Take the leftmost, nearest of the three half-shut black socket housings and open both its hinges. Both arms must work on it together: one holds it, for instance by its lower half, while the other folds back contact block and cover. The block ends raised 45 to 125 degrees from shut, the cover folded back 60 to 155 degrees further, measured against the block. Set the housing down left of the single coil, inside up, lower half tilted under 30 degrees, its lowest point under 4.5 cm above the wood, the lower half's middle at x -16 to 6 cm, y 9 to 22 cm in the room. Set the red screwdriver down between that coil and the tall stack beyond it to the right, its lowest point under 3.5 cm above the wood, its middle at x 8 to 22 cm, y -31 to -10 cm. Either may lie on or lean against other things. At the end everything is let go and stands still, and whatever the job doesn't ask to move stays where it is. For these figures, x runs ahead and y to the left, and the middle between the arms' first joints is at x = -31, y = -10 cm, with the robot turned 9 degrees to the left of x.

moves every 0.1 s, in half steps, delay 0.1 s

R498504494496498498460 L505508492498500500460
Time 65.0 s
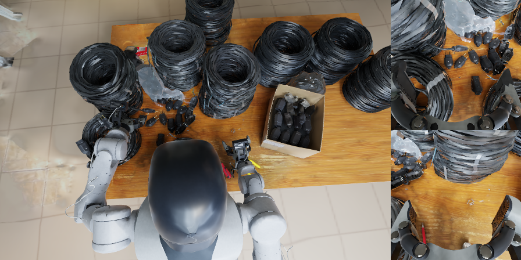C572 R546764328479526594598502521121e568742190 L425732347508559580599501490121e386741242

R497508490490496499460 L511516485496500498460
R493516478480492495460 L524536468492500499460e476484478
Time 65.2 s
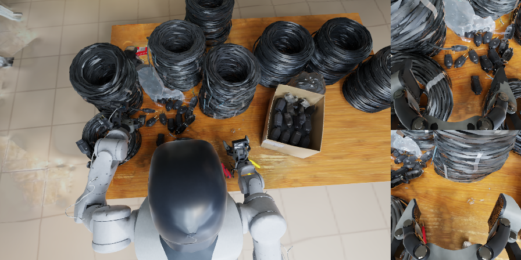C572 R545765327478529593597502522090e569742190 L426733346508560580600500490089e386740241

R490522471473488492460 L533550454488498497460e470480470
R488536467467484490471 L542570439484500499462
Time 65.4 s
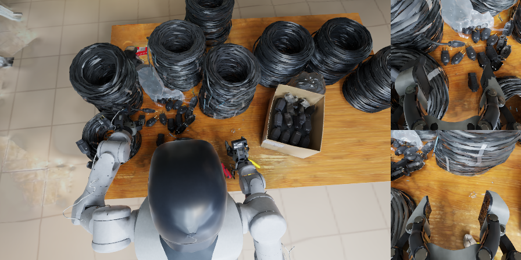C572 R544768324475539589597502526063e571741190 L429738341508563577600498492062e384739238

R488548465461482491485 L549580432484500497476
R488548469459482489500 L552588434482500495492
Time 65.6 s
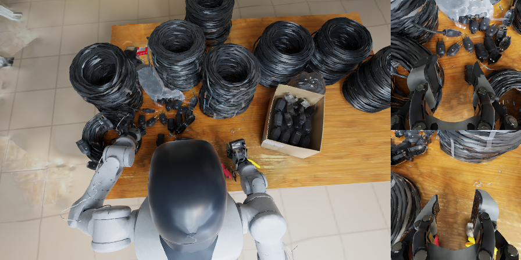C572 R543774320471553580595504532049e574741192 L433745335508567574600497492040e384739234

R488542471461482489500 L550592442482498495500e494496474
R486532469461482489500 L540592445482498495500e494494470
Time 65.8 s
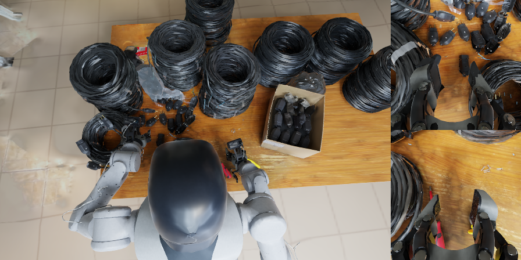C572 R541780316469566568593505537049e578743196 L438754329509571570600494494039e384740231

R483528463461480489500 L530594442482500497500
R481520459463480490500 L523602454484498497500
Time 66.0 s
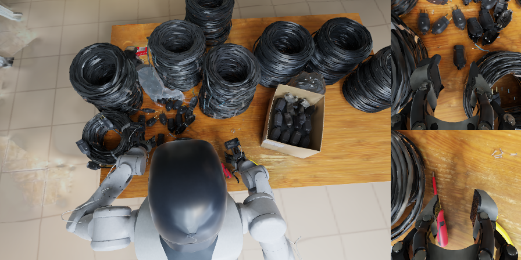C572 R540783311468577555590508542049e581745201 L441763324509575566600493495039e384740228

R481518453461482491500 L520610467486500497500
R482516447461482489500 L514600475486500497500
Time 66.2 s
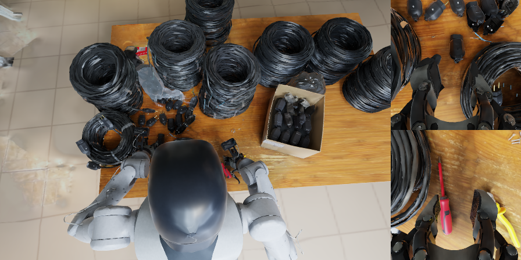C572 R538786305467586540588512547049e584747207 L443773321510577563600491495039e386741224

R482514443461480489500e561496576 L510586477486498497500
R483516455465484492500e595468592 L509558485492498499500e527516478
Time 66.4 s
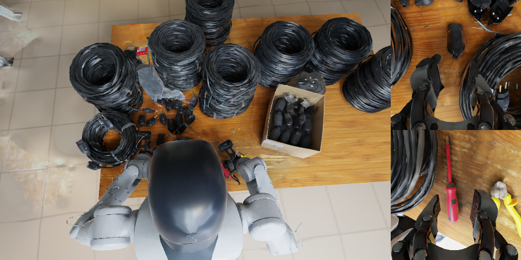C572 R535787299467591525585517550049e589747215 L444782319510580559599490496039e388743221

R494522466471484490500 L507540489e523514482
R503520480479488489500 L504518496
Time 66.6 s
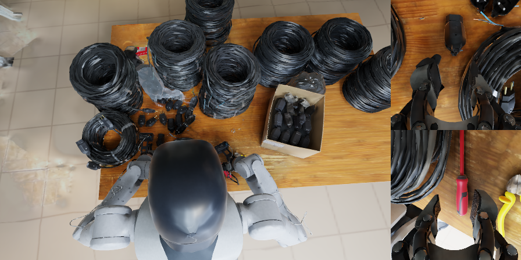C572 R534789294469594513583521552049e597744223 L445786318510581558599490497039e390744220

R503512488487492493500e544470557 L498506498
R504506496494496496500e526480532
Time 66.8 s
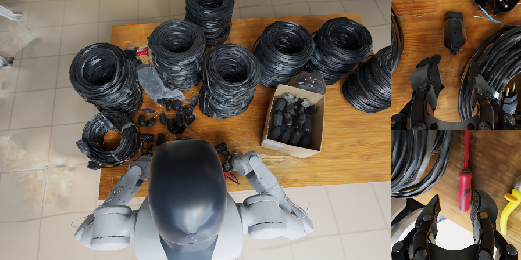C572 R534791293470595508582522553049e601742227 L445787318510581558599490497039e391744219

R504502502
R502500502
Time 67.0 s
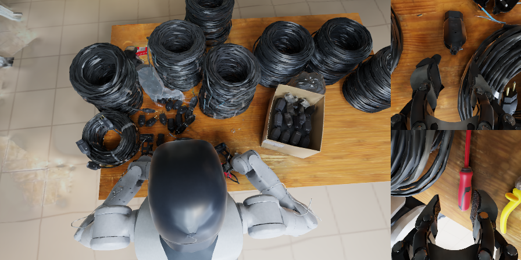C572 R534791293471595506582521554049e603740230 L445787318510581558599490497039e391744219

hold
hold
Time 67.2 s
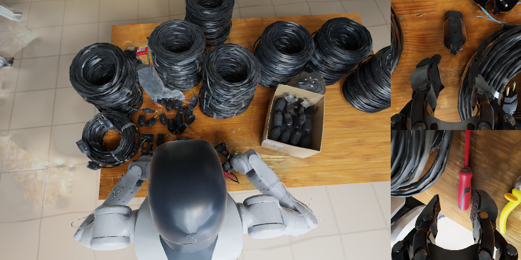C572 R534791293471596506582521554049e603740231 L445787318510581558599490497039e391744219

hold
L501504520492500505523
L503506540487500509523
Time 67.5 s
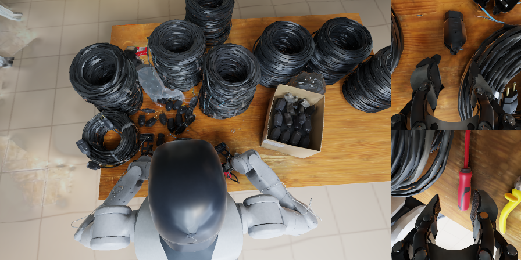C572 R534791293471596506582521554049e603740231 L445788318509583555600491497047e391745222

R506512496e527472512 L505510568487500513515
R510524493e537460510 L507520578485502515500
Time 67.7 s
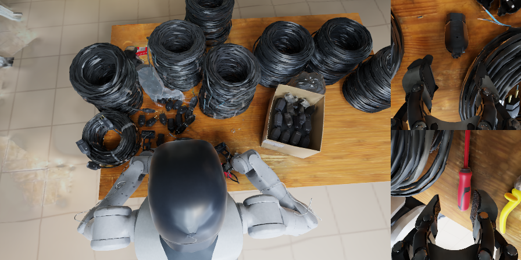C572 R534791293470595506582523553049e605738231 L445790324505586550600496498062e393747231

R523542486 L506536564493502511500
R523552482500502498500 L505548546
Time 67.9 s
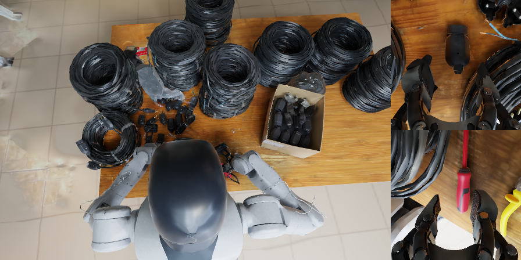C572 R536795292470595507582522554049e608735231 L445792332502588548600500497062e396748238

R515550485e516478497 L503558520
R507542489e513484509 L503550514e507502510
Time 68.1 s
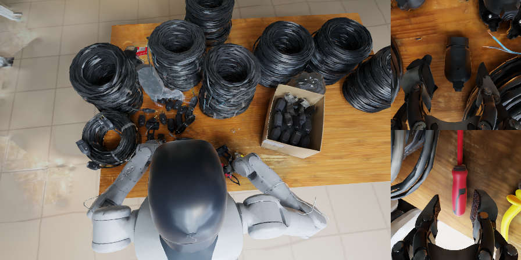C572 R537800291470595507582522552049e609733230 L445799334501588548600500497062e398749240

R506530496 L503538508e503500510
R502520500 L501530508
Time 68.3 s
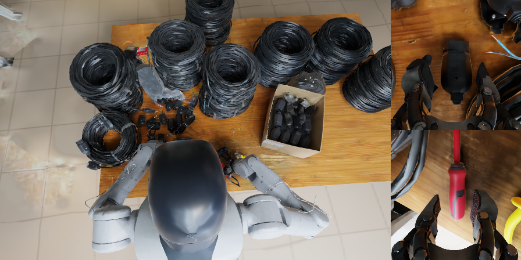C572 R538804290471596506583521552049e610732230 L446803335502588548600500497062e399749240

R498512502 L500518504
R496508502 L504510502
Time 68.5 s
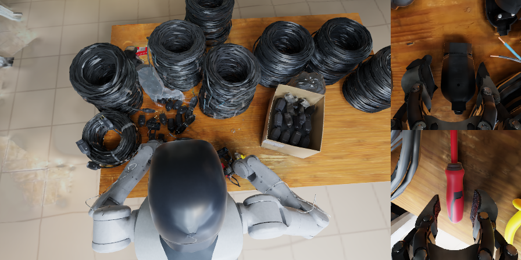C572 R538805290471596506583521552049e610732230 L446805335501588548600500497062e399749240

R498504502e507494512 L502504500
Re507492512
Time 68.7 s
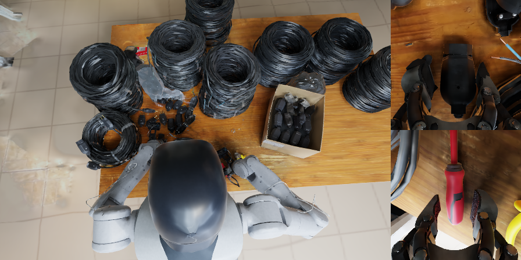C572 R537806290471595506582522552049e610732231 L446805336501588548600500497062e400749240

hold
hold
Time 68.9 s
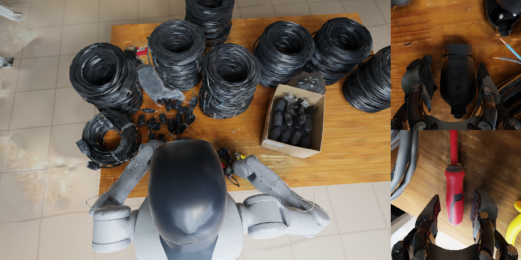C572 R538806290471596506582521552049e610731231 L446805336501588548600500497062e400749240

hold
R498500502500500500460 L502500500498500500472
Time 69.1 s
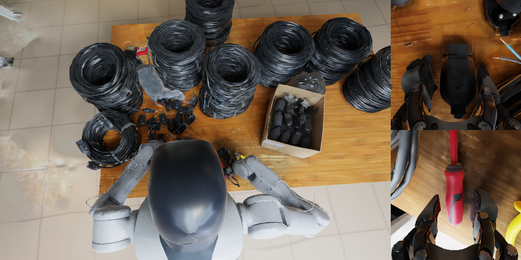C572 R538806290471596506582521553049e610732231 L446805335501588548600500497062e400749240

R498500500500500500460 L502500500498500500472
R500500500500500500465 L502500502500500500483
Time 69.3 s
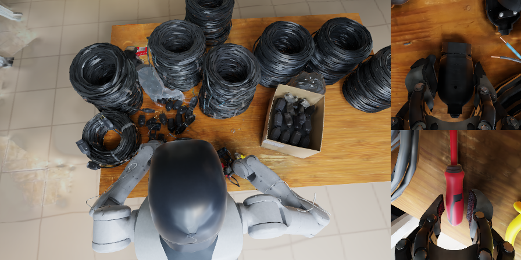C572 R538806290471596506582521553028e610732232 L446806335501588547600500497051e400749241

R500500500500500500473 L500500502500500500484
R500500500500500500473 L500500500500500500484
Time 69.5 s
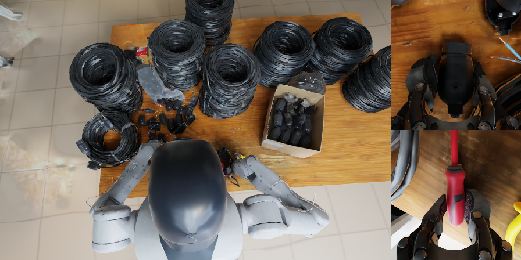C572 R538806290471596506582521552028e610732232 L446806335501588547600500497051e400749241

R500500500500500500473 L500500500500500500484
R500490502 L500494502
R500480504 L498488502500502500490
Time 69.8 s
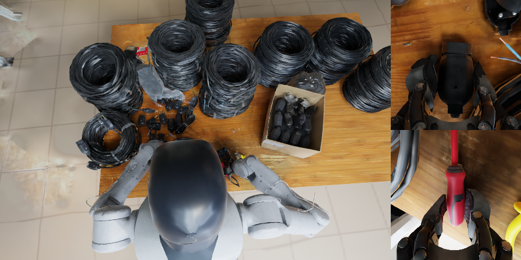C572 R538805290471596506582521552028e610731232 L446806335501588547600500497051e400749241

R499464516 L495488508502514500490
R500454528502496500490 L487490515502522500490
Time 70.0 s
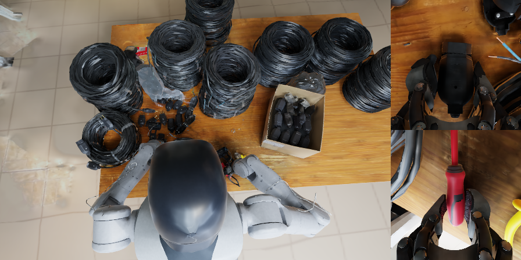C572 R538802291471596505582522552028e611731233 L447805335504588547600500491051e398749241

R496462560502490500490e498504556 L479496519500522500490
R494474585502484500490e485516579 L479500519500522502490
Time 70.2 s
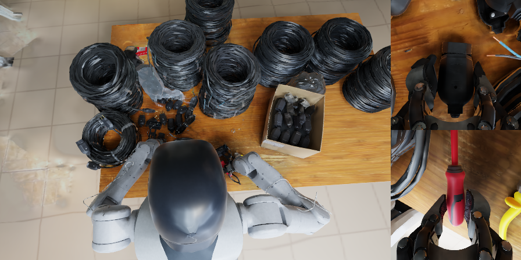C572 R537798295471596504580522555028e610732237 L445804337509588546598499482051e396747242

R494484611504480500490 L485504513502512502490
R488490619502478502490 L490506507
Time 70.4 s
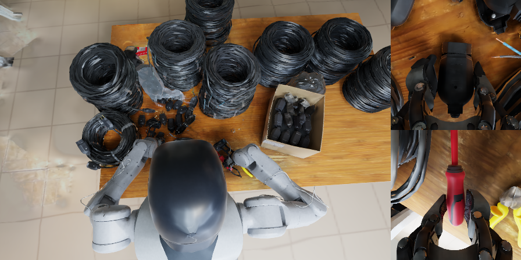C572 R537798302472596503577521560028e609733243 L444804338511588546597500478051e395747242

R484492621502480502490e455518603 L496504502500500500514
R482494622502480502490e457502605 L496504500498500500513
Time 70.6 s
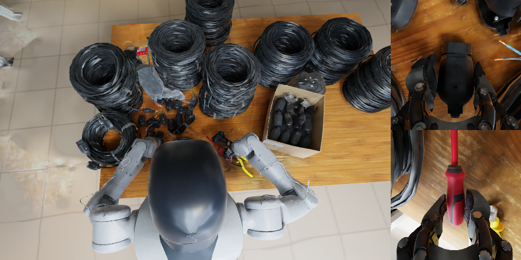C572 R536797316471596500571522567028e603737255 L444805339511588546597500477053e395746243

R487504605502482500490 L495502492502500500509
R488514589502488502490 L495498484506500500500
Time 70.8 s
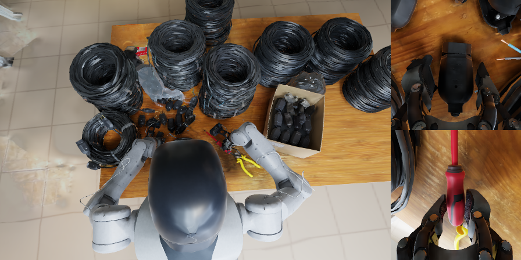C572 R535798327471596498566521572028e599737263 L444805339511588547597500477062e394746242

R488528555 L492502468508500499500
R492534531e492486533 L489502461510500497500
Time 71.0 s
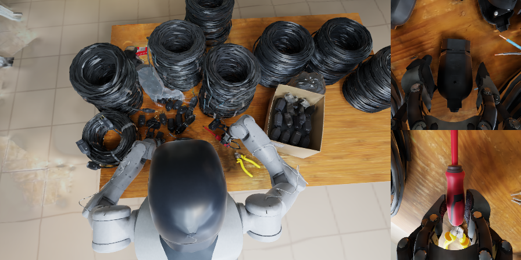C572 R534800334471596498564521574028e595738268 L443805336512586549597500477062e393746238

R495528510e508478524 L489504457510500497500
R506516504 L489504455508500497500
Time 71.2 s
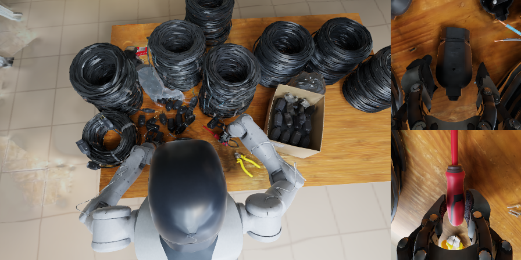C572 R533804334470595498564522574028e595737270 L443805332513584553597500477062e391745233

R502508502 L491502463506500500500
R500506502 L490502473506500500500
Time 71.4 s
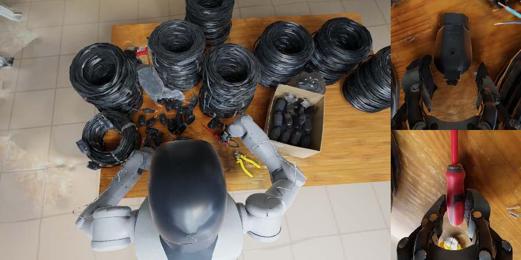C572 R534805334470595498564521574028e595736271 L442805328513583555597500476062e389744229

R500504502e509480513 L493502486504500500476
Re511476515 L496506494500500500476
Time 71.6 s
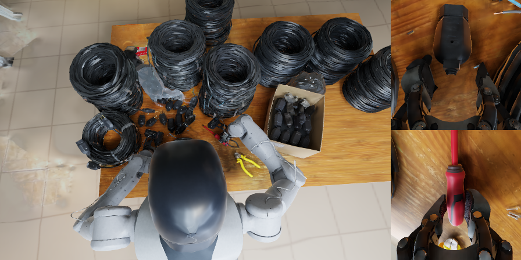C572 R533805335470595498564522574028e596735271 L442805327514582556597500476058e389744227

R506498502 L498502500500500500486
hold
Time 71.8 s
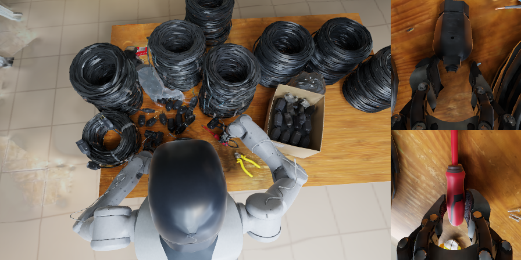C572 R533805335470595498564522574028e597733272 L442805326514582556597500476040e388743226

hold
hold
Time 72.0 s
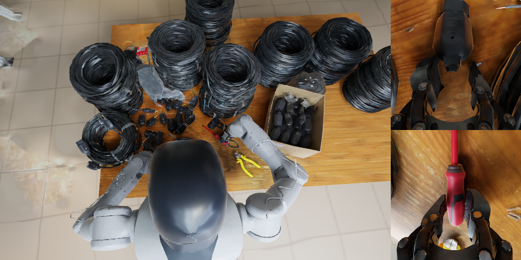C572 R534805335470595498564521574028e597733272 L441805326514582556597500476039e388743226

hold
R498500500500500500521 L498500500500500500461
R498500500500500500521 L500500500500500500461
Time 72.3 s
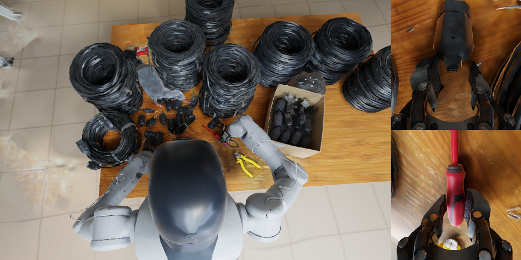C572 R534805335470595498564521574029e597733273 L441805327514582556597500476032e388743226

R500500500500500500518 L500502500500500500475
L500502500500500500485
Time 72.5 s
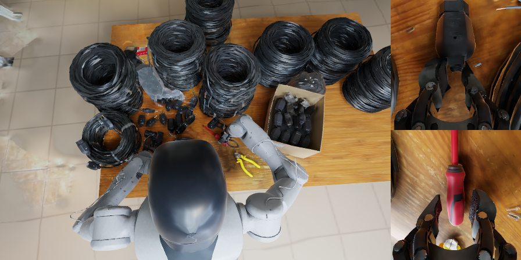C572 R534805335470595498564521574048e597733273 L441805327514582556597500476016e388743226

L500502498500500500485
L500500498500500500485
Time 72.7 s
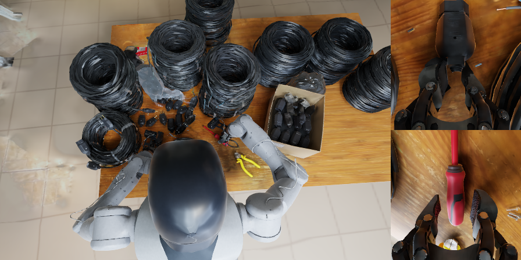C572 R534805335470595498564521574048e597733273 L441805327514581556597500476016e388743226

hold
R500490500 L500496498
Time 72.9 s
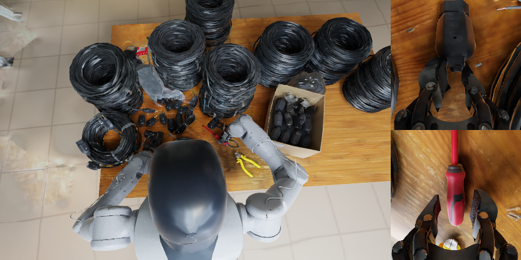C572 R534805335470595498564521574048e597733273 L441805327514581556597500476016e388743226

R498480500 L498490498
R494456502508494501500 L498476496
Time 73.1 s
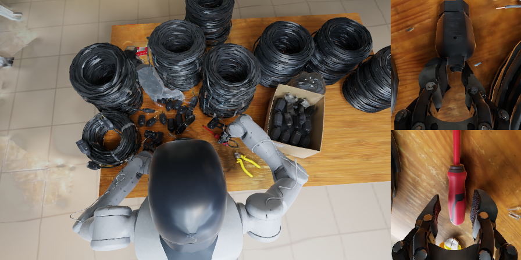C572 R533804334470595498564522574048e598732273 L441805326514582556597500476016e388743226

R488438503514488505500e528468500 L496462496
R476420500525480508500e539460491 L500448494500500496490
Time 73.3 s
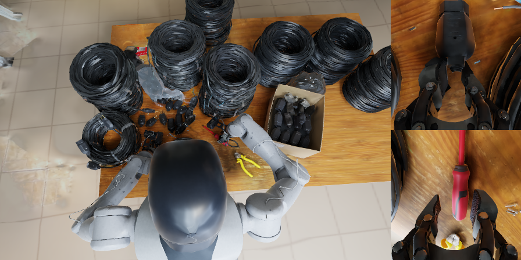C572 R531797334468595501560520577048e600730272 L441802325514582556597500476016e387742226

R470414498535474510500 L500438494497500492490
R455416493541468513500 L504430496497498486490
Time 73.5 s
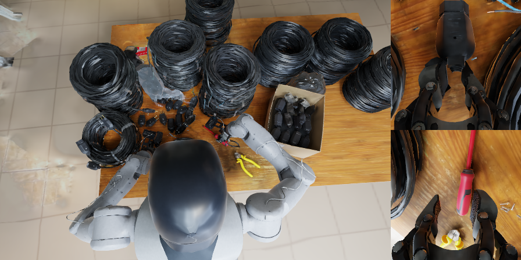C572 R527789334464593509552512585048e603726271 L441796324516582554597496476016e385741225

R447424490543466515500 L504426496497498482490
R431438481543466515481 L506424494496498478490
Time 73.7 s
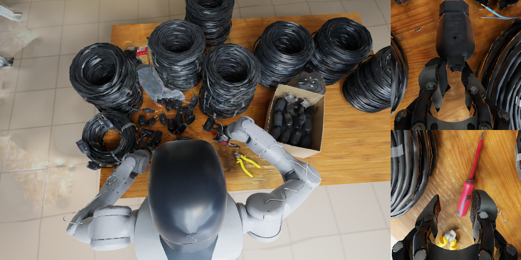C572 R521780334457588519541500591048e606724269 L442789323522582552597489477016e384739225

R420446475543466515481 L505422492496500478490
R408454470541464517488 L504430494497500480490
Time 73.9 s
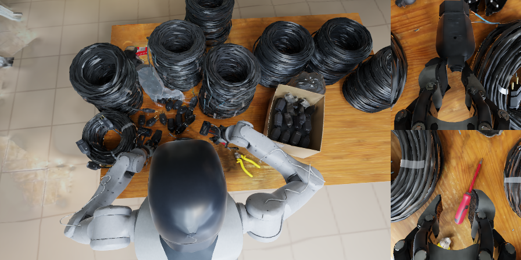C572 R513774333449581528530486594031e607724267 L443781322529581551595480477016e382738224

R404460469541464517500 L502438496497498484490
R401460465541464515500 L502456498499498490490
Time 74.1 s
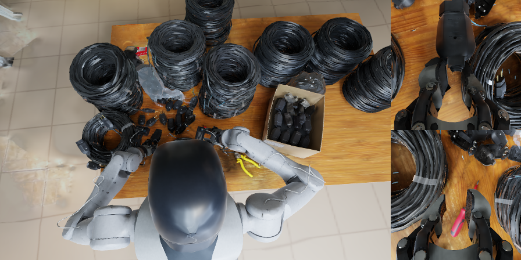C572 R506770331442575532522476595030e607725266 L444777321532581550594476478016e382738224

R399460465541464515500 L502470500502500494490
R397460467541464517500e468542500 L500486498
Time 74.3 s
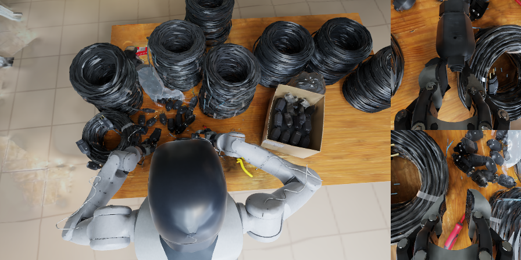C572 R496766329434566536511461592030e606727266 L444773321535580550594472478016e381737223

R397460465541464517500e462544503 L500494500
R398466471537466517500
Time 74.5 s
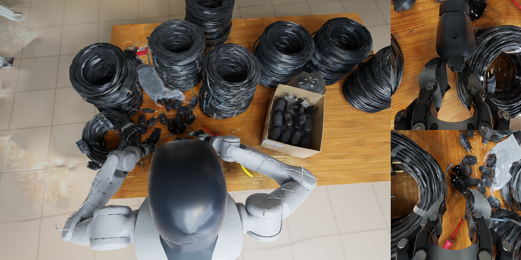C572 R486761326426556537502447585030e603731267 L444772321535579550593472478016e381737223

R400476479535468516500
R404496497533474512500
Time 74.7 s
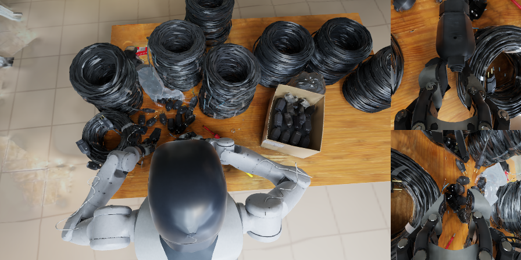C572 R473757323417544533495433574030e597736269 L444772321535579550593472478016e381737223

R404508509529476510500
R415518516523480508500
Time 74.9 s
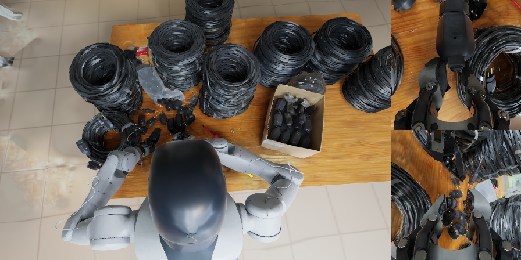C572 R463757323412537530491425565030e591738272 L444772321536579550593472478016e381737223

R427522519521484509500
R449518516514488505500
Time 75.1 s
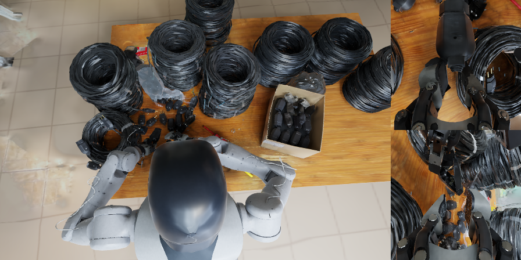C572 R456759325409531527490420559030e586740275 L444772321536579550593472478016e381737223

R467514510508492501500
R482504507506498502500e482510501
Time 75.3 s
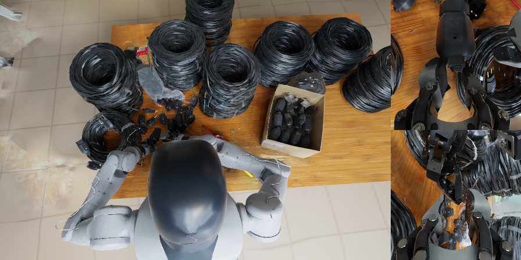C572 R452761326408530525489418556030e583741277 L444772321536579550593472478016e381737223

R494502502e492510495
hold
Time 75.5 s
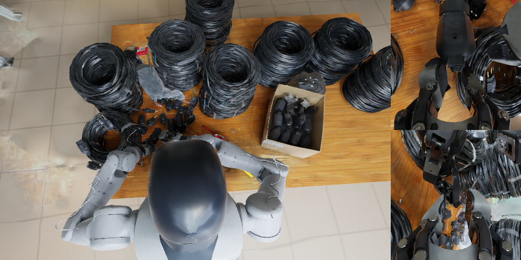C572 R451760326408529526489417555030e582741277 L444772321536579550593472478016e381737223

hold
hold
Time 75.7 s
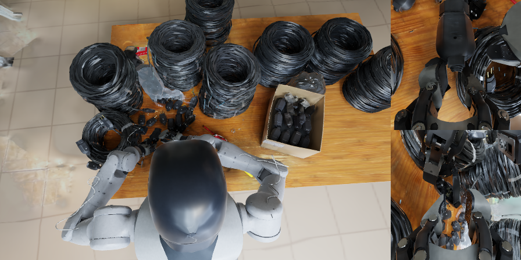C572 R451761326408529526489417555030e581742277 L444772321536579550593472478016e381737223

hold
R482504505498494502500
R463506511496488506500
R459506515498492504500
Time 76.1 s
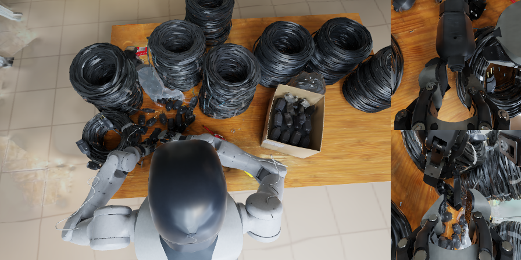C572 R448761327406527521489418556030e579742278 L444772321536579550593472478016e381737223

R465508510
R474504506496500502488
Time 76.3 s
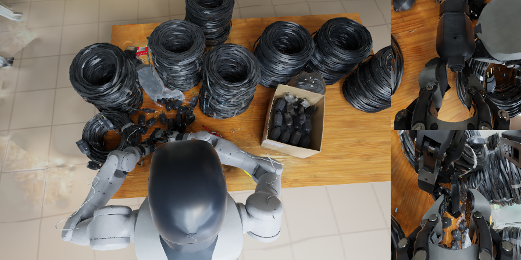C572 R444762328406527520488418556030e575743280 L444772321536579550593472478016e381737223

R482500505492502503488
R491494511482506503491
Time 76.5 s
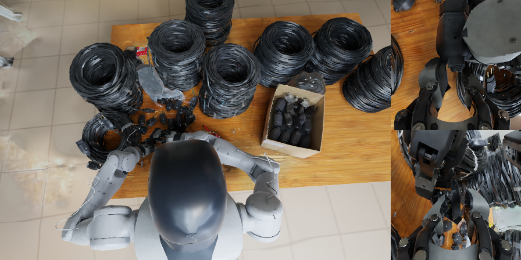C572 R443763328406527520489419557023e574743280 L444772321536579550593472478016e381737223

R497490512472508506500
R501488518459512509500
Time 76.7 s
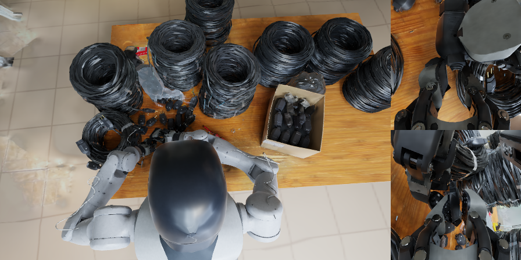C572 R442761329406527520492425566017e572744280 L444772321536579550593472478016e381737223

R502486524449516512500
R502484530441520514500
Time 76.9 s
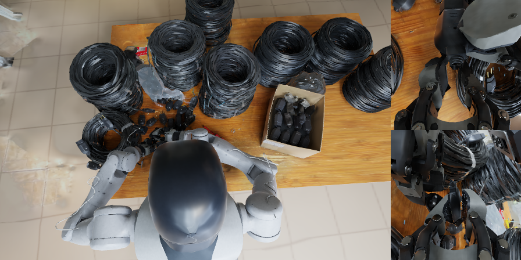C572 R442761331406527519497435576017e571745279 L444772321536579550593472478016e381737223

R502488532435520515500
R502492534433520515500e460526479
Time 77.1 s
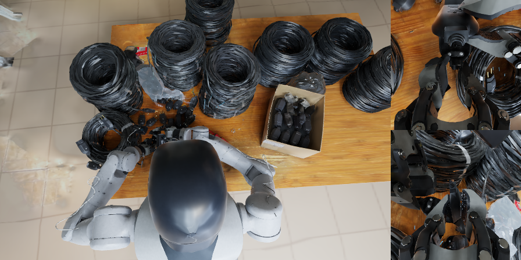C572 R442759334406527520508460591017e567748277 L444772321536579550593472478016e381737223

R504494536433520515500e458524479
R504496534433520517500
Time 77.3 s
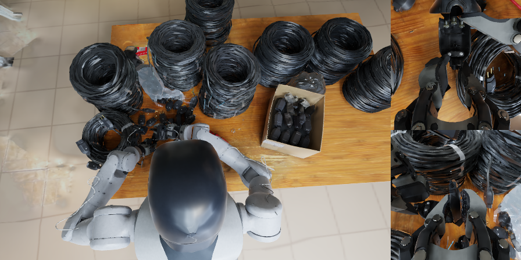C572 R443758338406527520516485598017e563750275 L444772321536579550593472478016e381737223

R506500536433520517500
R508508536433520515500
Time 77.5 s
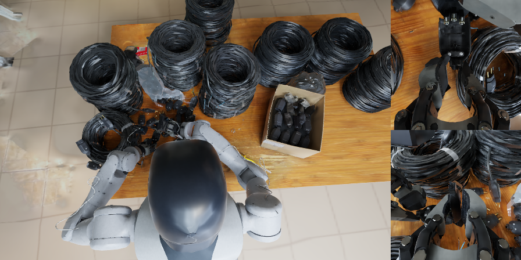C572 R443758340406527520521504598017e561751274 L444772321536579550593472478016e381737223

R510512533433520515500
R510516529433520515500
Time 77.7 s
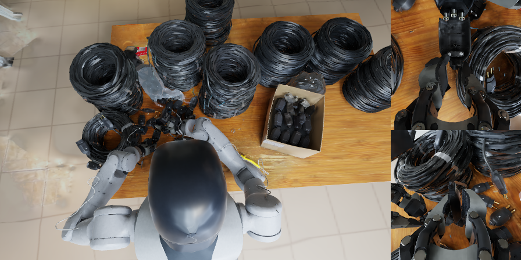C572 R445759344406526520527529592017e558751274 L444772321536579550593472478016e381737223

R510518527433520515500
R510524523433518515500
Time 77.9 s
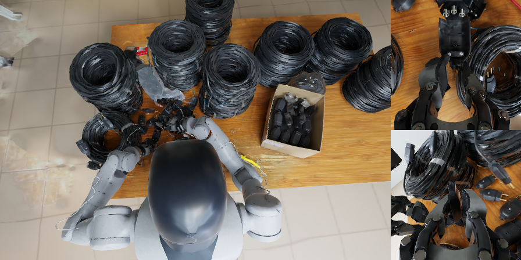C572 R446760348406526521533557576017e554752273 L444772321536579550593472478016e381737223

R509526521433518515500
R509530517431518515500
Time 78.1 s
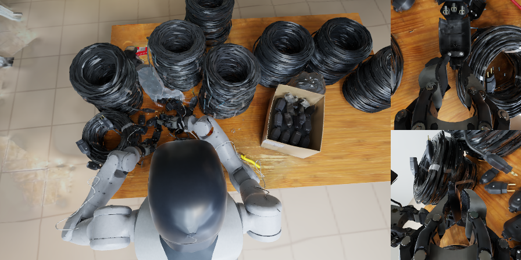C572 R447762350406526521533571562017e552752272 L444772321536579550593472478016e381737223

R509532513431518515500e461506485
R509534507433518515500e461506483
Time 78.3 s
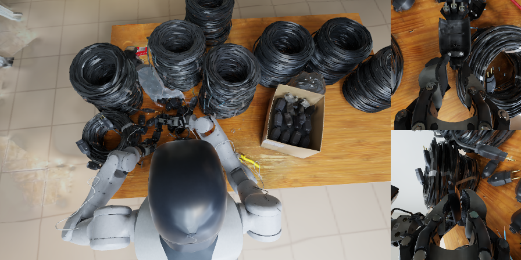C572 R449766352406527520533588534017e548753271 L444772321536579550593472478016e381737223

R509530507435520517500
R506528502443516514500
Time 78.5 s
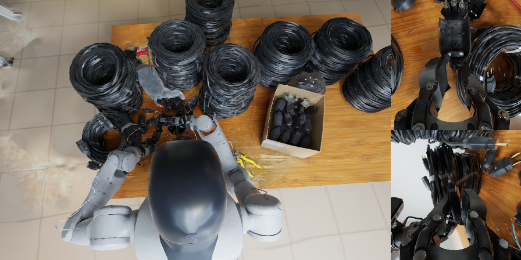C572 R450769353406527521529595509017e545753270 L444772321536579550593472478016e381737223

R506526500449514512500
R504520498459510509500
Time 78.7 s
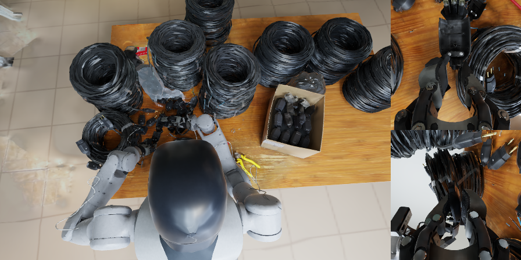C572 R450772353406527521526596494017e543754269 L444772321536579550593472478016e381737223

R502516496466508508500
R500508496482504505500
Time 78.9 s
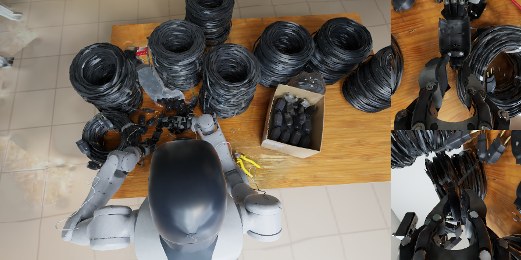C572 R451774353406527521522595477017e541754268 L444772321536579550593472478016e381737223

R500502498
hold
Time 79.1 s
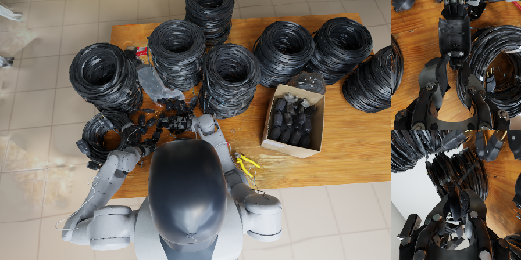C572 R451774353406527521522595475017e541754268 L444772321536579550593472478016e381737223

hold
R504498498500500500512
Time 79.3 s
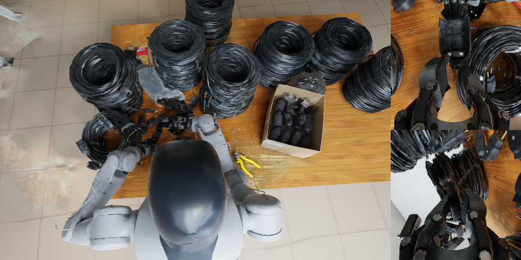C572 R451774353406527521521594475017e541754268 L444772321536579550593472478016e381737223

R508498497500500500512
R522496494500500500508
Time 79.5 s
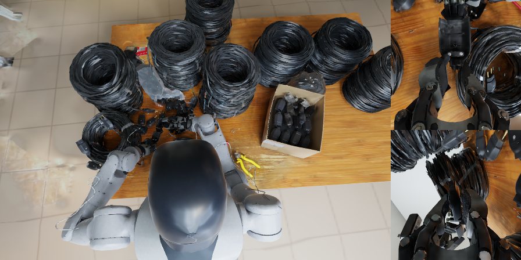C572 R451774353406527521521595476024e541754267 L444772321536579550593472478016e381737223

R534492492
R549488491 L494508496500500504490
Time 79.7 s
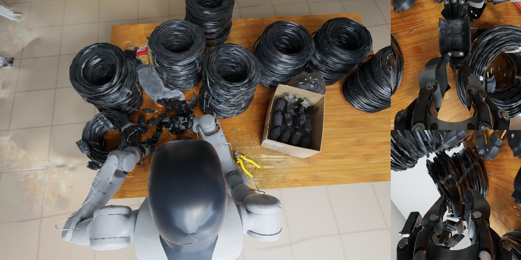C572 R453773352406527521521595476028e543755266 L444772321536579550593472478016e381737223

R559486488 L490518495503500508490
R563486488 L483538483505500516490
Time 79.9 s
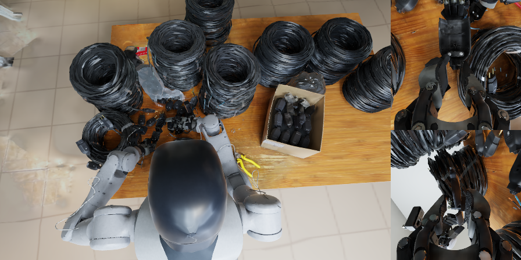C572 R460771351406526520521595475028e546756264 L442773321533579551594475478016e381736222

R561486488 L476552474507500522490
R553488490 L474562466508500524490
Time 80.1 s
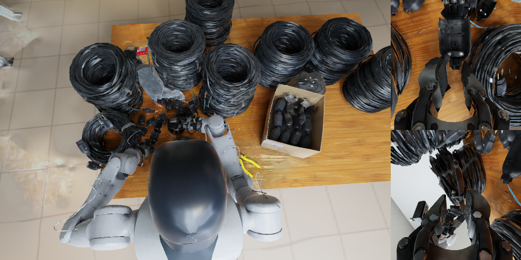C572 R466770349406526520521595475028e550757262 L439777320526579555596483478016e380735219

R547492491 L473566464508500524490
R534494494 L480570465503500518490
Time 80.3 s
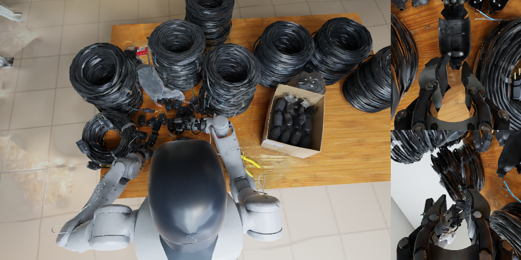C572 R470768349406526521521595476028e553758261 L436783318519579559597493478016e379733216

R524496496 L486572471501500512490
R510498497 L491568479
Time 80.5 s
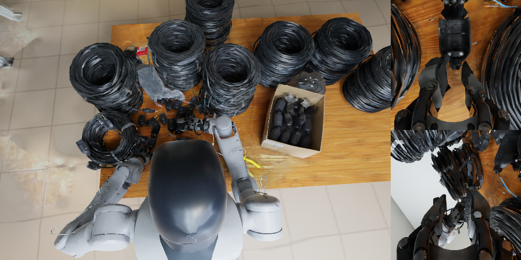C572 R473768348406527521521595476028e554758260 L434789315515579560597498478016e379733213

R504500498 L497566480
L497552486
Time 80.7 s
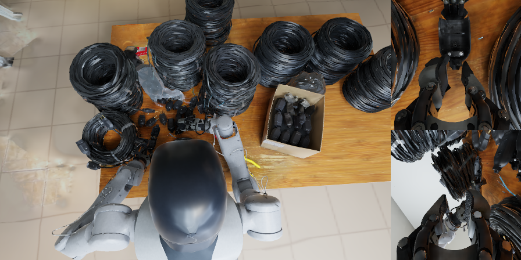C572 R473768348406527521521595476028e554758260 L434795314515579560598499478016e380733212

L499540488
L502526494
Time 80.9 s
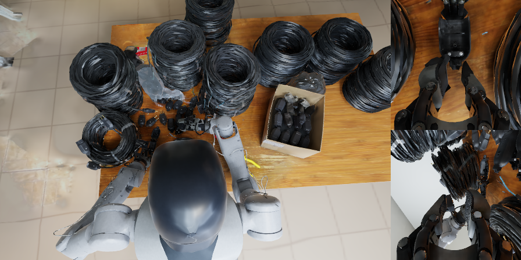C572 R473768348406527521521595476028e554758260 L433799314515579559598499478016e381734211

L504518494
L504512496
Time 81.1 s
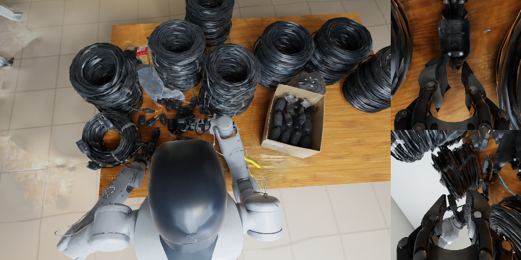C572 R473768348406527521521595476028e555758260 L433801313514579559598499478016e381734211

L502508496
L502506498
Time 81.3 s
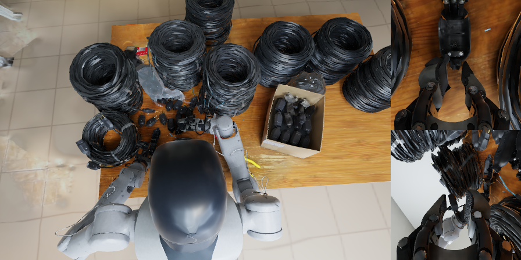C572 R473768348406527521521595475028e555758260 L433802313514579559598499478016e382734211

L502504498
L504502496
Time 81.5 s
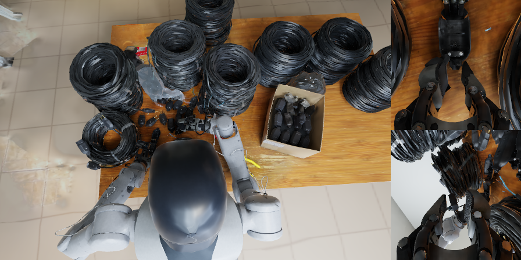C572 R473768348406527521521595475028e555758260 L433802313514579559598499478016e382734211

L504502498
L504502498
hold
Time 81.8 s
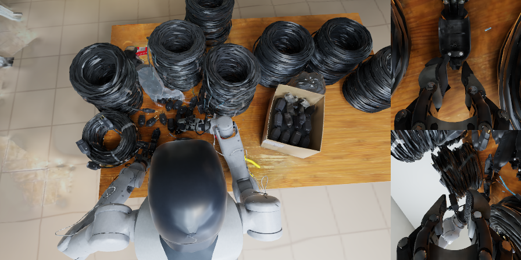C572 R473768348406527521521595475028e555758260 L433802313515579559598498478016e382734211

hold
hold
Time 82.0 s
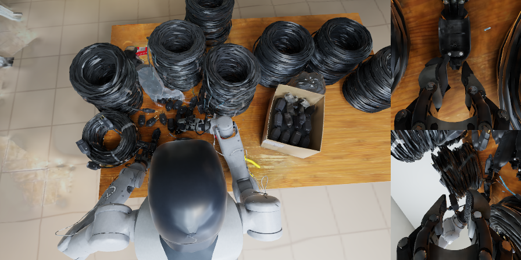C572 R473768348406527521521595475028e555758260 L434802313515579559598498478016e382734211

L500500500500500500521
L500500500500500500521
L500500500500500500517
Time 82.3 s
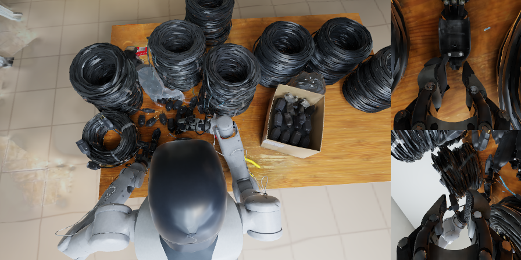C572 R473768348406527521521595475028e555758260 L434802313515579559597498478033e382734211

hold
hold
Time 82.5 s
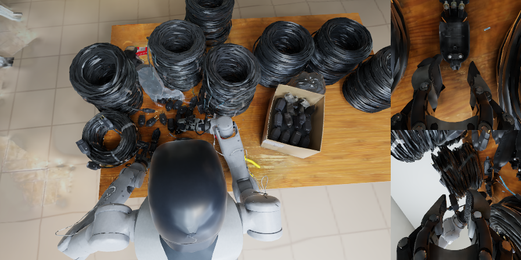C572 R473768348406527521521595475028e555758260 L434802313515579559597498478036e382734211

hold
hold
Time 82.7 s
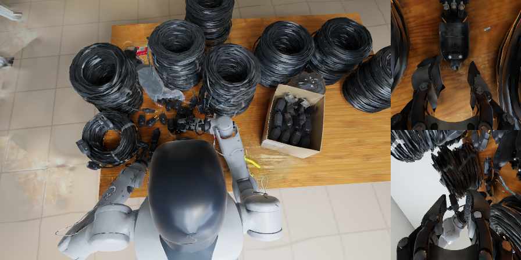C572 R473768348406527521521595475028e555758260 L434802313515579559597498478036e382734211

L500496496
L497490492
L495478488
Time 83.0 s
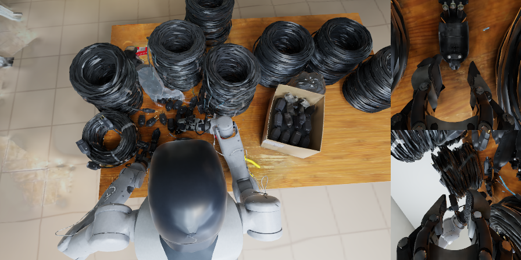C572 R473768348406527521521595475028e555758260 L434801312515579559597498477036e381734210

L493468484
L497450492
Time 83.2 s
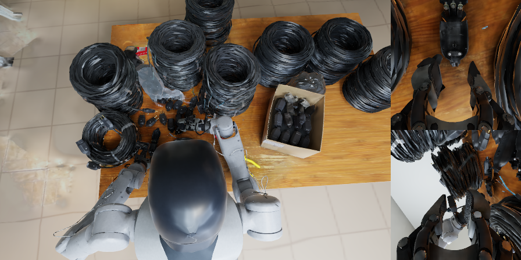C572 R473768348406527521521595475028e555758260 L434798311515579559597498478036e380732210

L498438498
L501430510
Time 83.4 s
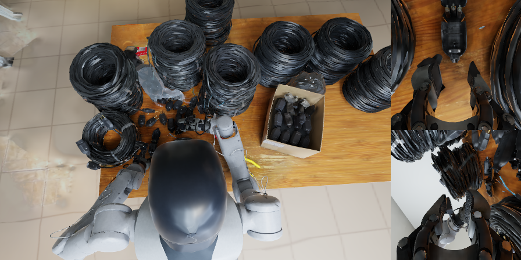C572 R473768348406527521521595475028e555758260 L434792311515580559597498478036e378730210

L501432514
L501446514
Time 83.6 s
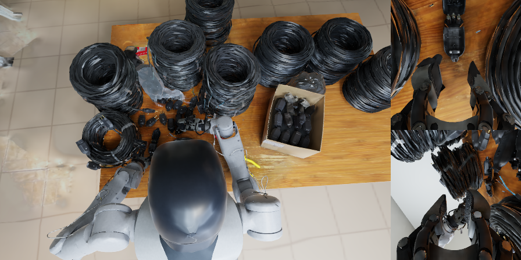C572 R473768348406527521521595475028e555758260 L434786311515580558597498478036e377729211

L499462512
L498482504
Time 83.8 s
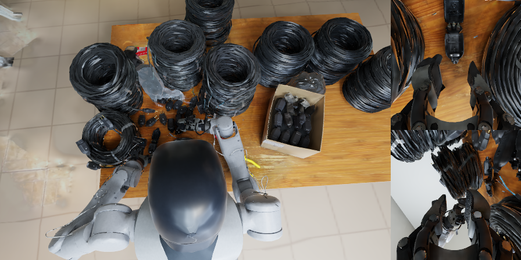C572 R473768348406527521521595475028e555758260 L434782312515580558597498478036e376729212

L498492504
hold
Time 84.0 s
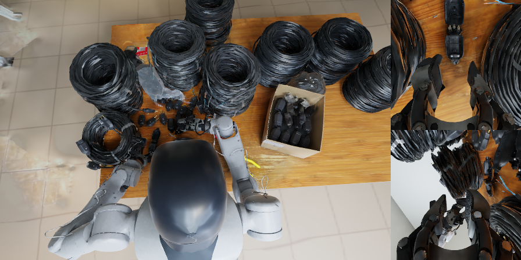C572 R473768348406527521521595475028e555758260 L434781313515579559597498478036e376729213

hold
hold
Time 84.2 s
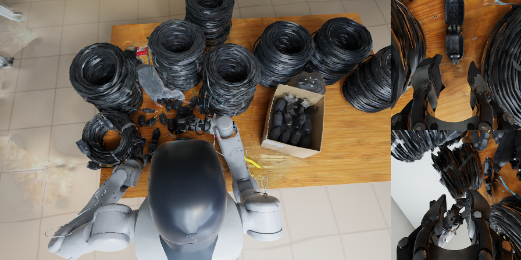C572 R473768348406527521521595475028e555758260 L434781313515579559597498478036e376729213

hold
hold
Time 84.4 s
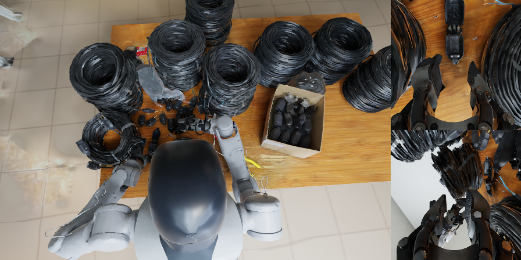C572 R473768348406527521521595475028e555758260 L434781313515579559597498478036e376729213

hold
hold
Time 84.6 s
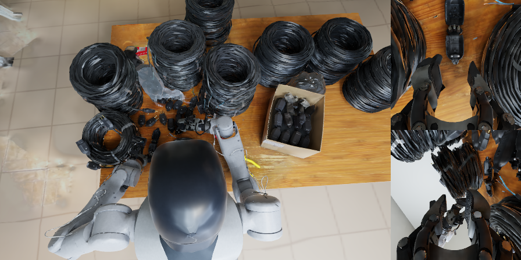C572 R473768348406527521521595475028e555758260 L434781313515579559597498478036e376729213

hold
hold
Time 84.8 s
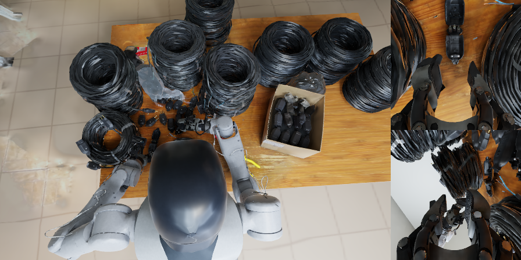C572 R473768348406527521521595475028e555758260 L434781313515579559597498478036e376729213

hold
hold
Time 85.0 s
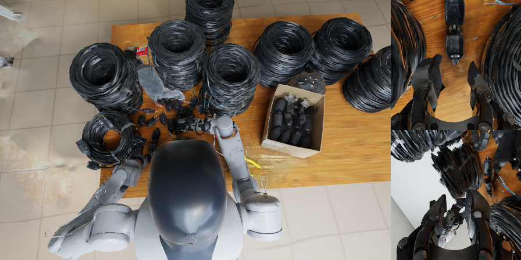C572 R473768348406527521521595475028e555758260 L434781313515579559597498478036e376729213

hold
hold
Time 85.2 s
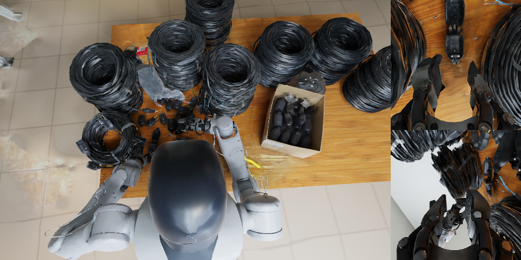C572 R473768348406527521521595475028e555758260 L434781313515579559597498478036e376729213

done
